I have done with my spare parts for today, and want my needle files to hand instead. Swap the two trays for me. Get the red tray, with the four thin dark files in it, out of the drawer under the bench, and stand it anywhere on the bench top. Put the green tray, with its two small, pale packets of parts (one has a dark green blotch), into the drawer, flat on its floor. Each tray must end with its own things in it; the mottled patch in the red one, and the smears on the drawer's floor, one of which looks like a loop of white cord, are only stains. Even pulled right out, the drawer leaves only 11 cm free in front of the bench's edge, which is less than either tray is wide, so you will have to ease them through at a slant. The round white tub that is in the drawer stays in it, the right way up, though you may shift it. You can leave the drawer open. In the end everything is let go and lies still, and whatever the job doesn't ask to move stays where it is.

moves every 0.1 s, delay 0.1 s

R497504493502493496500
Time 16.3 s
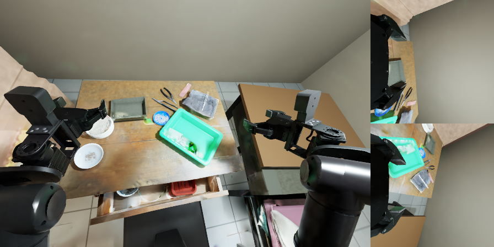C561 R581596318467559574590498543108e592589201 L438596320495526596600501505107e452593183

R494509487505486492500
R493518477505480488489
R491522471506475485489e538464459
R491524469507473484485e544459465
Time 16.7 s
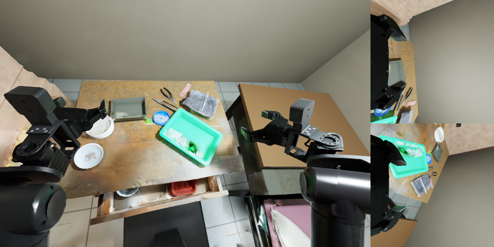C561 R577599313457557570576481562102e597583192 L438596320495526596600501505107e452593183

R492525468506473483491
R492525469506474483488
R491522470507473484492
R490522470507473484488
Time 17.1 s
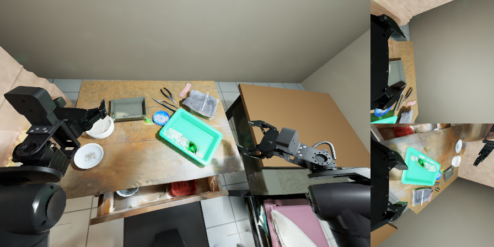C561 R572607301445561558539458582087e612570183 L438596320495526596600501505107e452593183

R491522471508473484492
R490522471508473484488
R490522471507473484492
R489521471507473485491
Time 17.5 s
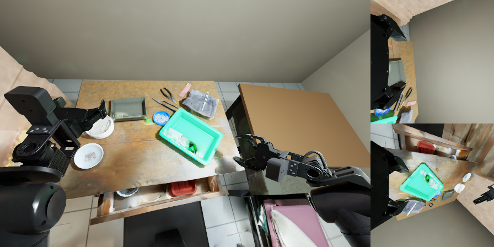C561 R567616288441569541488442581072e623561185 L438596320495526596600501505107e452593183

R489521473507474486494
R489522473507474486492
R489521473507474486495
R489521473507475486493
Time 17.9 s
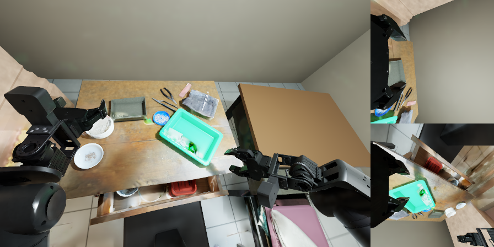C561 R563624278443577528451441564065e629557191 L438596320495526596600501505107e452593183

R488520474508474486495
R487519474508474486492
R487519475508474486495
R487519474508474487493
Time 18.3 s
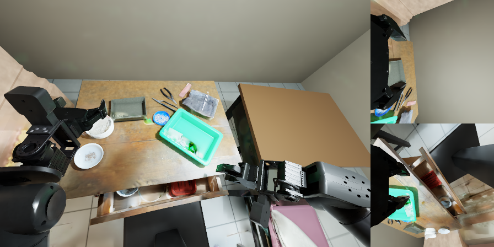C561 R559633268453586518420449533057e633555198 L438596320495526596600501505107e452593183

R487519474508474487495
R487519474507474486492
R486518474507474486494
R490510485504484493500
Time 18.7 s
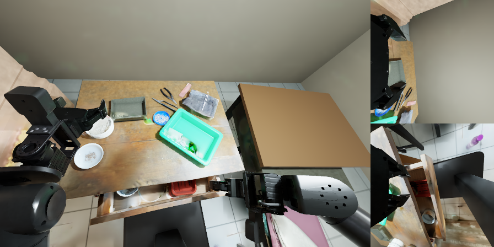C561 R555643256469594513405470490047e634558205 L438596320495526596600501505107e452593183

R494501495501495499500
hold
hold
hold
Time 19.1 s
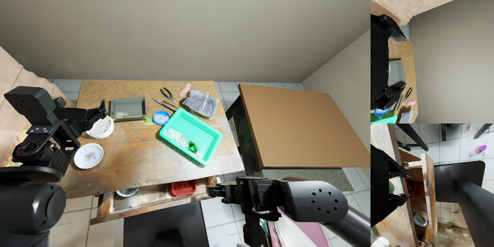C561 R554643255469594513405471485046e633561207 L438596320495526596600501505107e452593183

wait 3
R497511501
R494521502
R491529503
R489532504
R491525503
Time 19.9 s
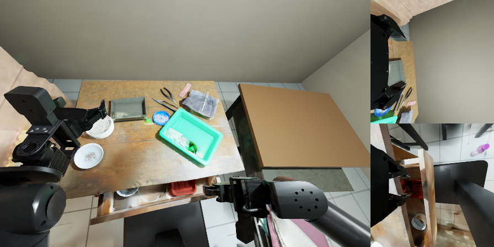C561 R552652256470594513405472485046e630565208 L438596320495526596600501505107e452593183

R491525502
R491531503
R492522501
R495516497
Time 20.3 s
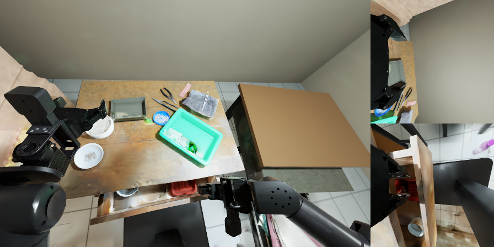C561 R549663257470594513405472485046e624572208 L438596320495526596600501505107e452593183

R496518493
R499513482
R501504476
R503501473
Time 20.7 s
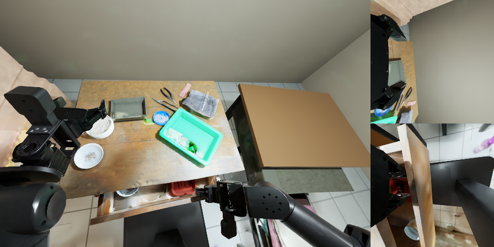C561 R548669254469594514405472485046e623573207 L438596320495526596600501505107e452593183

R503502473
R503502474
R502502483
R501501486
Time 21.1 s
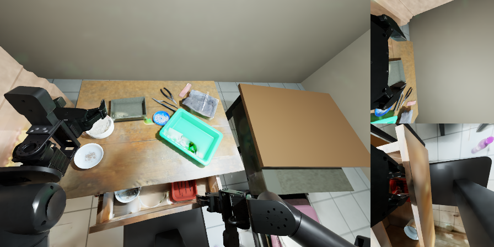C561 R549669247469594514405471485046e624570203 L438596320495526596600501505107e452593183

R501501488
R501501486
R501501486
R501501486
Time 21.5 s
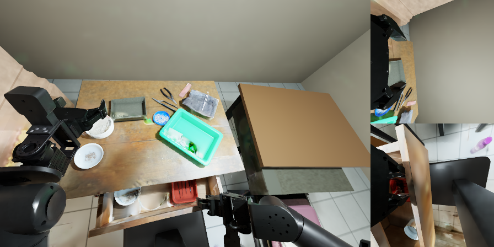C561 R549669244469594514405472485046e625568201 L438596320495526596600501505107e452593183

R501501487
R501501488
R500501489
R500502490
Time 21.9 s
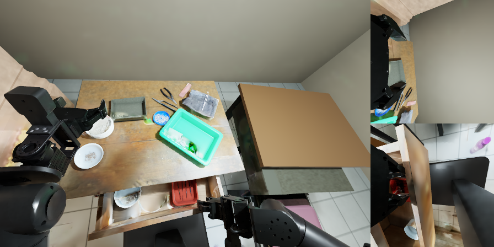C561 R550669242469594515405471485046e626567200 L438596320495526596600501505107e452593183

R500502490
R500502490
R500502490
R500502490
R500502490
R500502490
R500502490
R500502498497500500500
R500501507496500500500
R500505518496501500500
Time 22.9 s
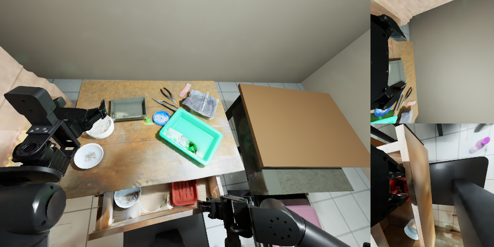C561 R549669242469594513405471486046e625568201 L438596320495526596600501505107e452593183

R500509529497502500500
R501519526497502500500
R501528519498502499500
R499533509
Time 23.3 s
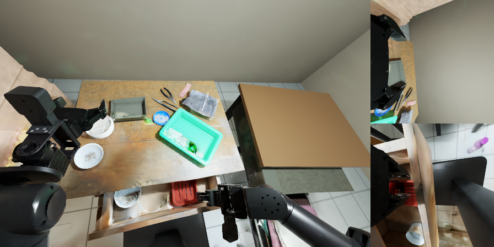C561 R550675250470595508405471489046e622574207 L438596320495526596600501505107e452593183

R496534504
R495531502
R495528501
R495522501
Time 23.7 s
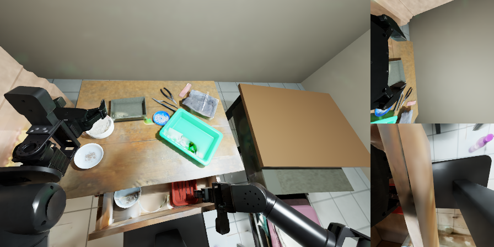C561 R549689252470595508405471490046e615580210 L438596320495526596600501505107e452593183

R494517500
R495509500500500501460
R497503500500500501460
R499500500500500500467
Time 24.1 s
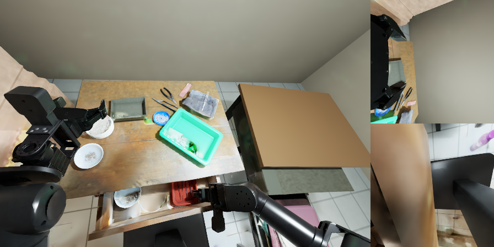C561 R548694252470595508405471490024e612582211 L438596320495526596600501505107e452593183

R499500500500500500486
hold
hold
hold
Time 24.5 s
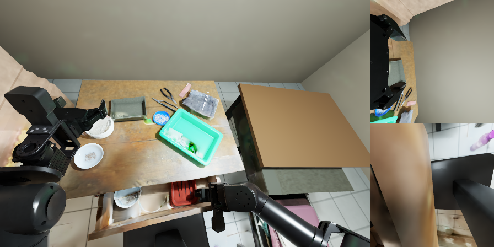C561 R548694252470595508405471490003e612582211 L438596320495526596600501505107e452593183

R499495501
R499490502
R500483504500499500498
R502479506
R501476507500497500498
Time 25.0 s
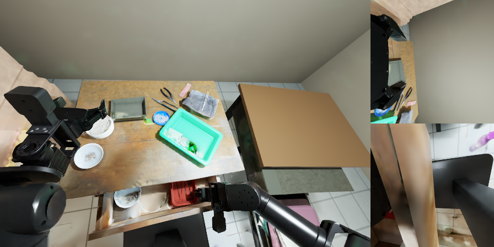C561 R547689252470595507405471489003e614581212 L438596320495526596600501505107e452593183

R501474506500496500498
R501484505
R501494503
R502499500
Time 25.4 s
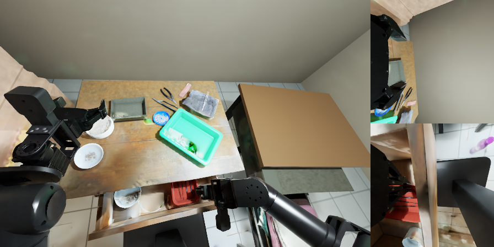C561 R547681254470595506405471485003e617579213 L438596320495526596600501505107e452593183

hold
hold
hold
hold
hold
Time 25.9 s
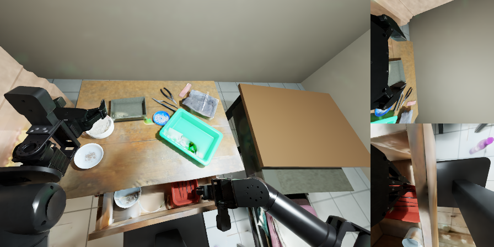C561 R547681254470595506405471485003e617579213 L438596320495526596600501505107e452593183

hold
R500490500498500500498
R500480499495500500498
R500472500490500499498
R501469499486500497498
R500470502485500497498
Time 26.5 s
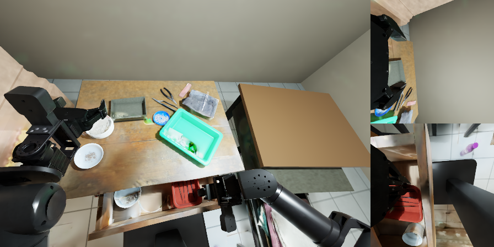C561 R548671251473596490405472490003e618579216 L438596320495526596600501505107e452593183

R499474498484501498498
R501476491487501499498
R502477483489500499498
R505481474494499499498
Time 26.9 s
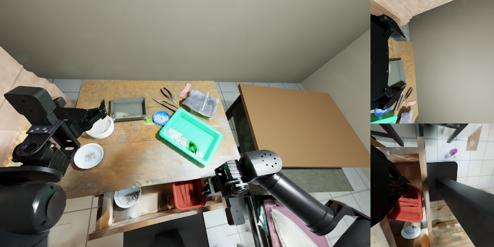C561 R548661248475593473404473496003e618579220 L438596320495526596600501505107e452593183

R504484469
R504489475
R504490476
R505488472
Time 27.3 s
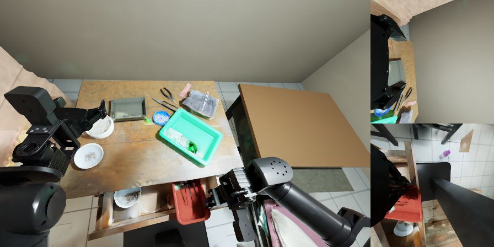C561 R550655238475592470404473496003e622575215 L438596320495526596600501505107e452593183

R504490475
R504486477503500500498
R505480475506500501498
R501472478509500502498
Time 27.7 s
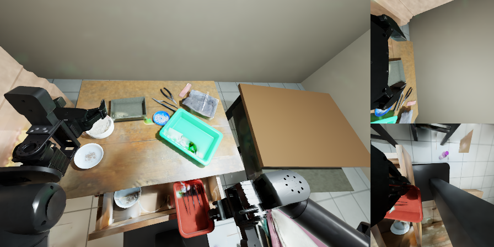C561 R551649229475593474404473495003e627568207 L438596320495526596600501505107e452593183

R500468489513500502498
R487469504515500503498e508479482
R477473515515500502498e498497490
R471481520511500502498
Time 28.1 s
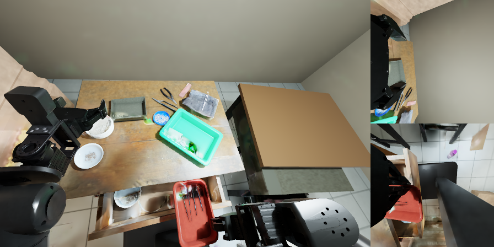C561 R548636229473596495405473488003e630560198 L438596320495526596600501505107e452593183

R468488521507500503498
R468491524506500503498
R479494515504500502498
R479498515
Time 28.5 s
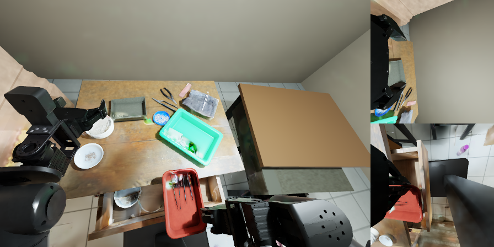C561 R538632236471596503405471486003e624568199 L438596320495526596600501505107e452593183

R474500519
R468499524502500502498
R478499517
R478499515
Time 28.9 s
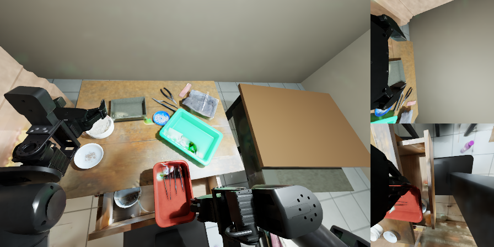C561 R529632244470595504405471486003e615578204 L438596320495526596600501505107e452593183

R473500519
R467499523
R478499516
R478500516
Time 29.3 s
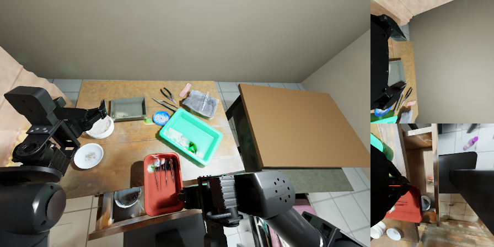C561 R520632251470595505405471486003e605586211 L438596320495526596600501505107e452593183

R473501519
R468499523e475512530
R478499515501500501498e487506523
R479500516
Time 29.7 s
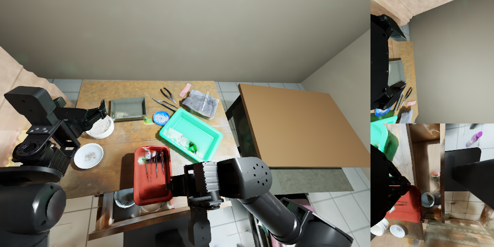C561 R510633258470595505405471486003e597591220 L438596320495526596600501505107e452593183

R473501518
R468500523
R480500515e490500526
R480503514e494498528
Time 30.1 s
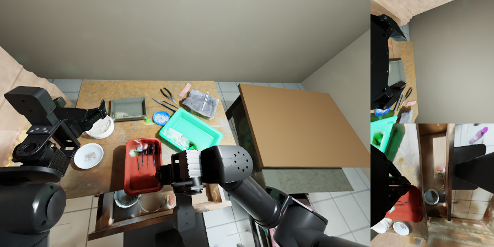C561 R501633265470595505405470486003e588593228 L438596320495526596600501505107e452593183

R477509518
R475508519
R480510515
R484512511e494496521
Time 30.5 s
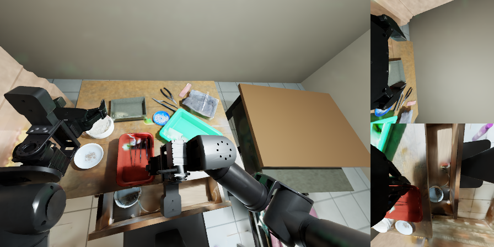C561 R493637272470595505405471486003e584593237 L438596320495526596600501505107e452593183

R487511508e498495521
R492509508
R495505504
R496504501
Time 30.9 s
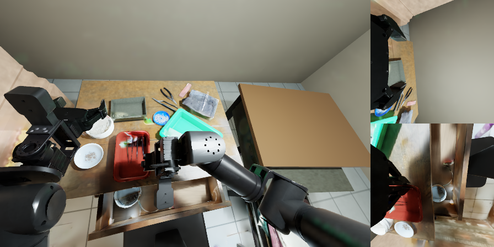C561 R488641275470595505405471486003e582592244 L438596320495526596600501505107e452593183

R497506500
R498507501e504496509
R497506501e505496511
R499506502
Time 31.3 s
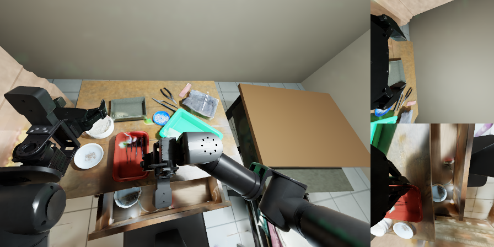C561 R487644276469595505406470486003e582591245 L438596320495526596600501505107e452593183

R499506500
R499506500
R499504501
Re503498506
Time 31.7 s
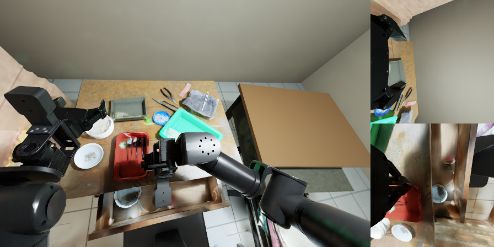C561 R487645276470595505406470486003e582591246 L438596320495526596600501505107e452593183

Re503498506
hold
hold
hold
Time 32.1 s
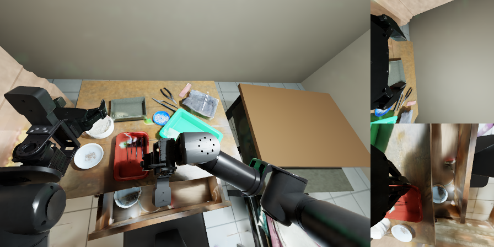C561 R487646276470595505405471486003e582590248 L438596320495526596600501505107e452593183

R500500499501500500536
R500500499501500500536
R500501499500500500527
R501501500500500500509
hold
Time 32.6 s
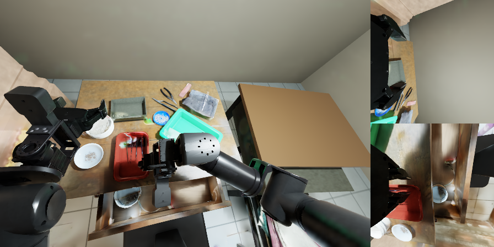C561 R487646276469595506406470486037e583590248 L438596320495526596600501505107e452593183

hold
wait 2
R502491500500500500505
R505481501500500500505
R515475504500503501507
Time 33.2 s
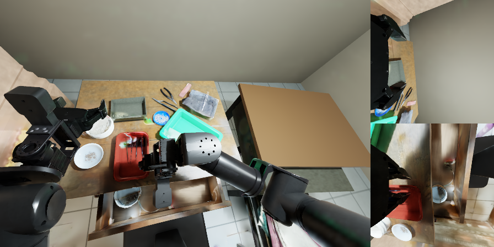C561 R488643275470595505406471485040e584590247 L438596320495526596600501505107e452593183

R525474506500506502505
R532483506500508502500
R534490506500509502500
R532494504500508502500
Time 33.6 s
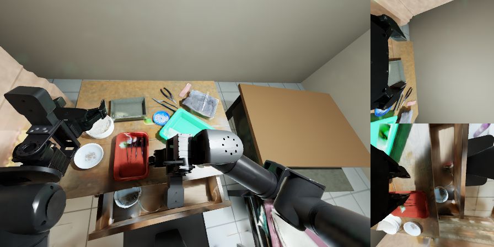C561 R498635277468594508405468493045e593588244 L438596320495526596600501505107e452593183

R532494504500509502500e534490488
R535495505500510502500e535487486
R534495505500509502500
R534497504500509501500
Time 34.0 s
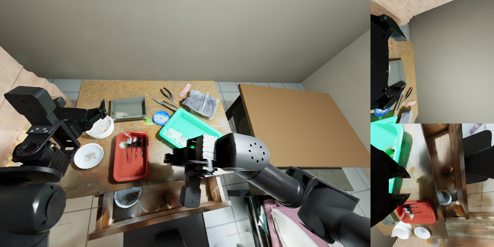C561 R511632279466593513406465506045e607584239 L438596320495526596600501505107e452593183

R536499505500511501500
R535500505500511500500
R535501504500510499500
R536502504500511500500
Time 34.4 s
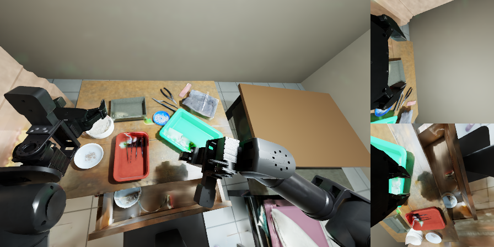C561 R525632281467593518409464519045e618578231 L438596320495526596600501505107e452593183

R535503504499511500500
R535503503499511499500
R535502505500511499500
R532502503500510500500
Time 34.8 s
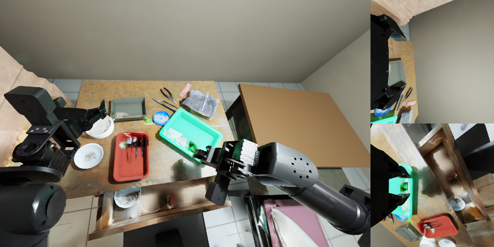C561 R541633283471593523414464535045e628569225 L438596320495526596600501505107e452593183

R521501502500506500500
R517501501500505499500
R517500503500506500500
R516501502500505500500
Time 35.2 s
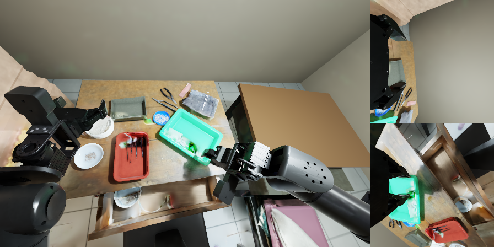C561 R548633284473593526417464542045e632564222 L438596320495526596600501505107e452593183

R514501502500504499500
R511500501500503500500
R509500501500503500500
R508500501
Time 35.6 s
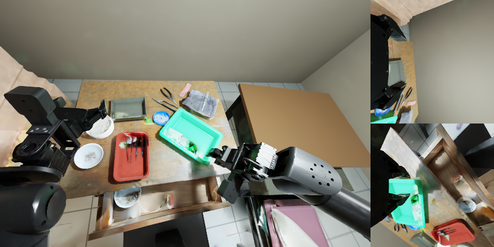C561 R553633284474593527419464547045e635561220 L438596320495526596600501505107e452593183

R506500502500502500500
R506500502
R506500501500502500500
R506500502
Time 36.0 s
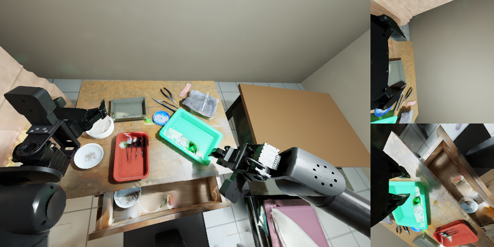C561 R555634285475593527420464549045e636559219 L438596320495526596600501505107e452593183

R503499501
R502499501
hold
hold
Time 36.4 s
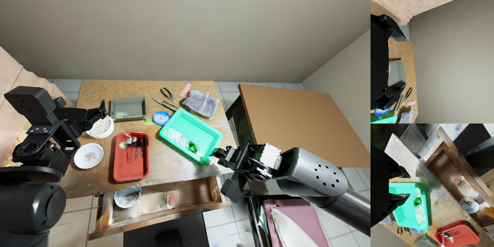C561 R556633285475593528421464550045e636559219 L438596320495526596600501505107e452593183

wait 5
R497507503
R494515505
R491522506
R489524507
R490521506
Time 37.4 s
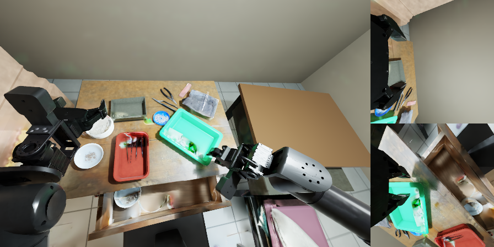C561 R554641287476593528421464550045e632564220 L438596320495526596600501505107e452593183

R492517505
R495509502500499500460
R497503500500499500460
R498501500500499500468
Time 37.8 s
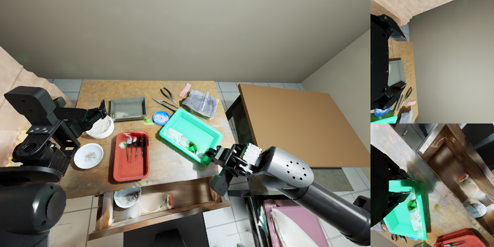C561 R552645289475593528421464549023e629568220 L438596320495526596600501505107e452593183

R499501500500500500487
hold
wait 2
R499496499
R499491499
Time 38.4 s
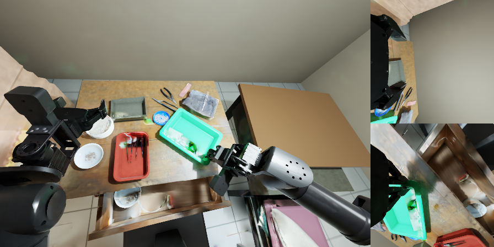C561 R552645289476593528421465549005e630568220 L438596320495526596600501505107e452593183

R500482498
R502475499
R501471497
R501469496
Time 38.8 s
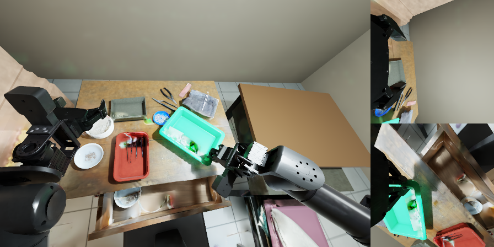C561 R552638287475593527421465549005e631565220 L438596320495526596600501505107e452593183

R500481498
R500494501
hold
hold
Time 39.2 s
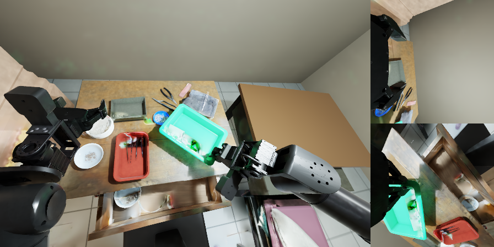C561 R552632286475593528421464549005e634562220 L438596320495526596600501505107e452593183

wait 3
R500494489500496500496
R499489476500492500496
R497491466499488500496
R497495463499486500496
R499497470500488500496
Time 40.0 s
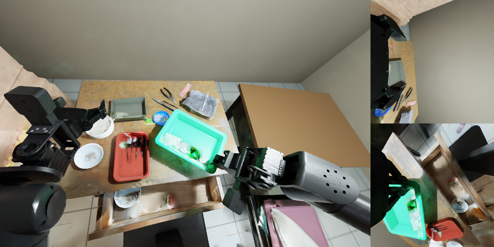C561 R551629277471593524415464539005e638555220 L438596320495526596600501505107e452593183

R499499469500487499496
R498500465500484499496
R498500471499488500496
R499500472499488500496
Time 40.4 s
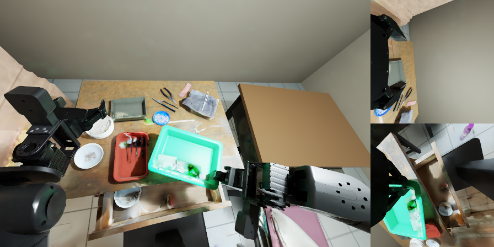C561 R550628264468593519409464521005e642546222 L438596320495526596600501505107e452593183

R498500467500485500496
R498500471499487500496
R498500470499488500496
R498501466500485500496
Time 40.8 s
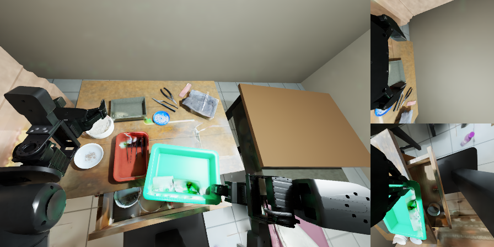C561 R549628254465593513407464504005e644540225 L438596320495526596600501505107e452593183

R498501468498488500496
R500504470496492499496
R500507466495492499496
R499506470496494500496
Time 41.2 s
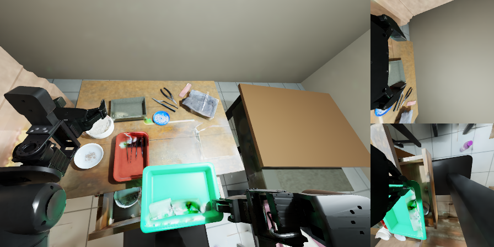C561 R549629241464593504407465490005e644538225 L438596320495526596600501505107e452593183

R502511473494498500496
R504516468490499499496
R504515471491500498496
R501521481489500498496
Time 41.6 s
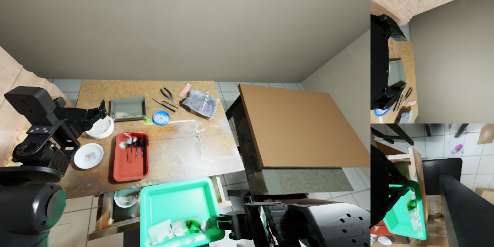C561 R550635228466594493407465490005e643543221 L438596320495526596600501505107e452593183

R501529484485500498496
R499520496492501499496
R497520507493501499496
R497527510489500499496
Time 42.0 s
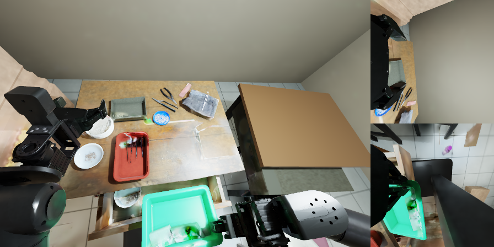C561 R551643224468592479406466495005e639552218 L438596320495526596600501505107e452593183

R495527525493500499496
R493520532496500500496
R493511523
R494510524
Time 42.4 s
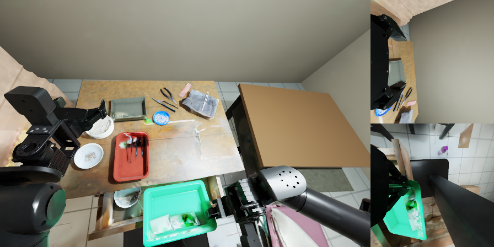C561 R550652232469590470406467498005e632565221 L438596320495526596600501505107e452593183

R494512526499500500496
R495510524
R494512523501500500496
R493517525502499501496
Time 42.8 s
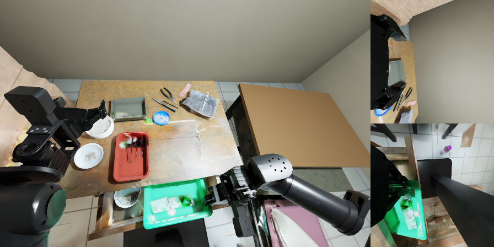C561 R548657242469590470405467499005e627570226 L438596320495526596600501505107e452593183

R494512520
R496514515507500502496
R496521513513500503496
R497525509516500502496
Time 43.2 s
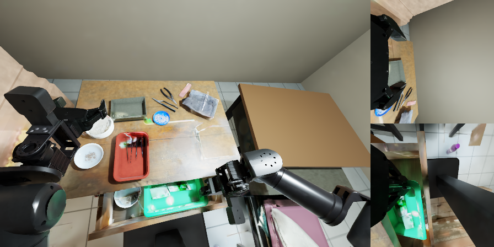C561 R547664251468592478406466495005e624574228 L438596320495526596600501505107e452593183

R496525504516500503496
R497529499514500503496
R498532496511500503496
R498521493505500502496
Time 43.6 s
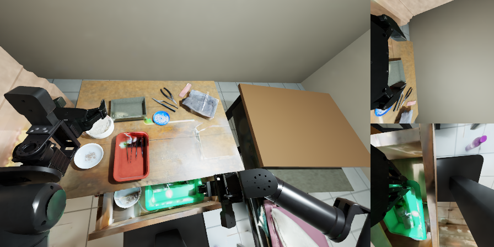C561 R546676255464593501407465487005e623575222 L438596320495526596600501505107e452593183

R499518493
R498520497501500500496
R498519498
R497515498
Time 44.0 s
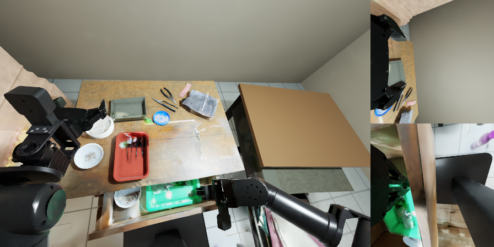C561 R547685253464593504408465485005e620577220 L438596320495526596600501505107e452593183

R497508499
R498507499
R498508499
R498508498
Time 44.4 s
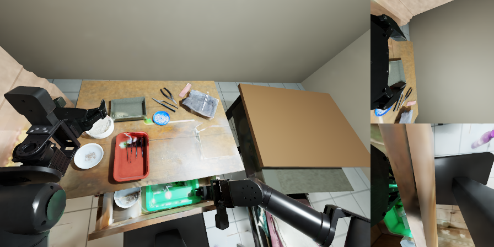C561 R547688253464593504408465485005e618579220 L438596320495526596600501505107e452593183

R497506499
R497505499
R498505499
R498506499
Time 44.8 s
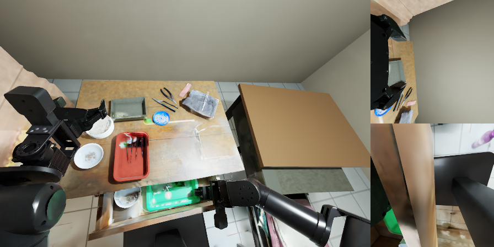C561 R547691253464593504408465486005e617580220 L438596320495526596600501505107e452593183

R498505499
R497502499
R497500499
R498500499
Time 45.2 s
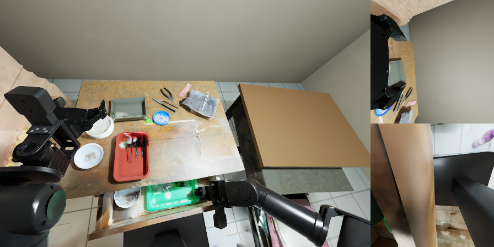C561 R547693253464593504408465486005e616580220 L438596320495526596600501505107e452593183

R498500499
R498500499
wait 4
R500500500500500500532
R500500500500500500532
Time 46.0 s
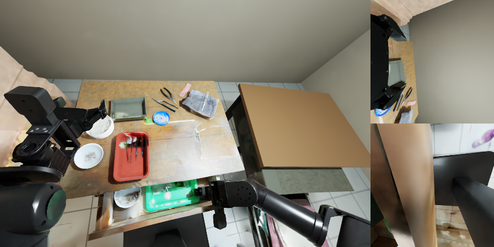C561 R546692253464593504408464485012e616580220 L438596320495526596600501505107e452593183

R500500500500500500524
R500500500500500500507
hold
hold
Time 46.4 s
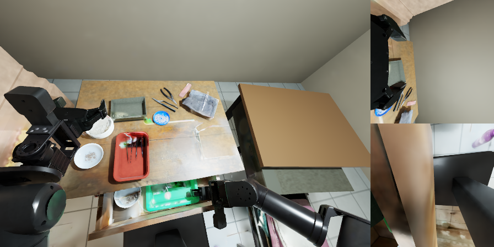C561 R546692253464593504408464485035e617580220 L438596320495526596600501505107e452593183

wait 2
R502493500
R505486500
R509475500
R509467500
R507460499501500500500
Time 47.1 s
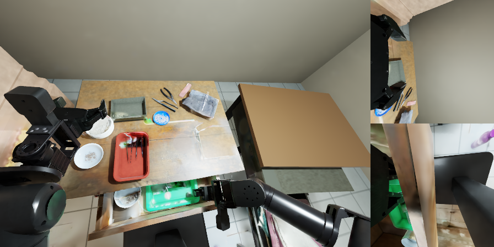C561 R547683253463593504408464486035e622575220 L438596320495526596600501505107e452593183

R506456498
R505454497
R504453498
R504452496501501500500
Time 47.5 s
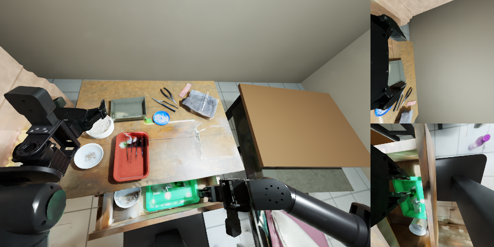C561 R549666252463593505408464486035e630566219 L438596320495526596600501505107e452593183

R504452495502501500500
R504453492502500500500
R504453491502500500500
R504473493
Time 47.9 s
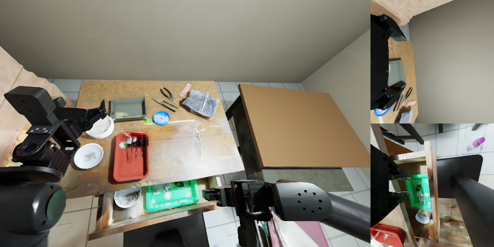C561 R549646251463592508408464487035e638554221 L438596320495526596600501505107e452593183

R503492496
hold
hold
hold
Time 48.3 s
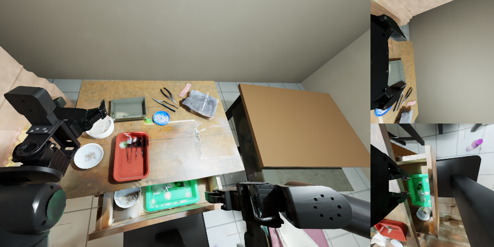C561 R550642249463592508408464486035e641548222 L438596320495526596600501505107e452593183

hold
hold
hold
hold
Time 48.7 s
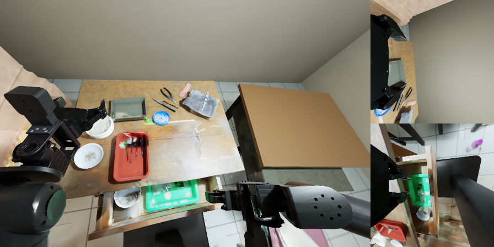C561 R550642249463593508408464486035e641548223 L438596320495526596600501505107e452593183

hold
hold
hold
hold
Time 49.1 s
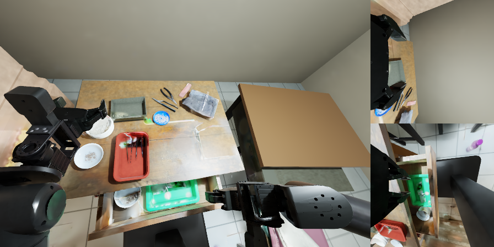C561 R550642249463593508408464486035e641548223 L438596320495526596600501505107e452593183

hold
hold
hold
hold
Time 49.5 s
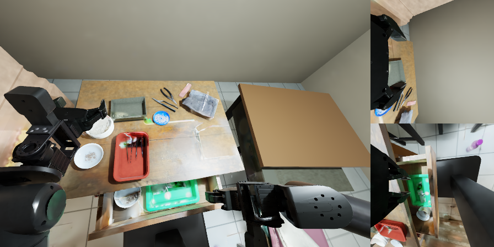C561 R550642249463593508408464486035e641548223 L438596320495526596600501505107e452593183

done
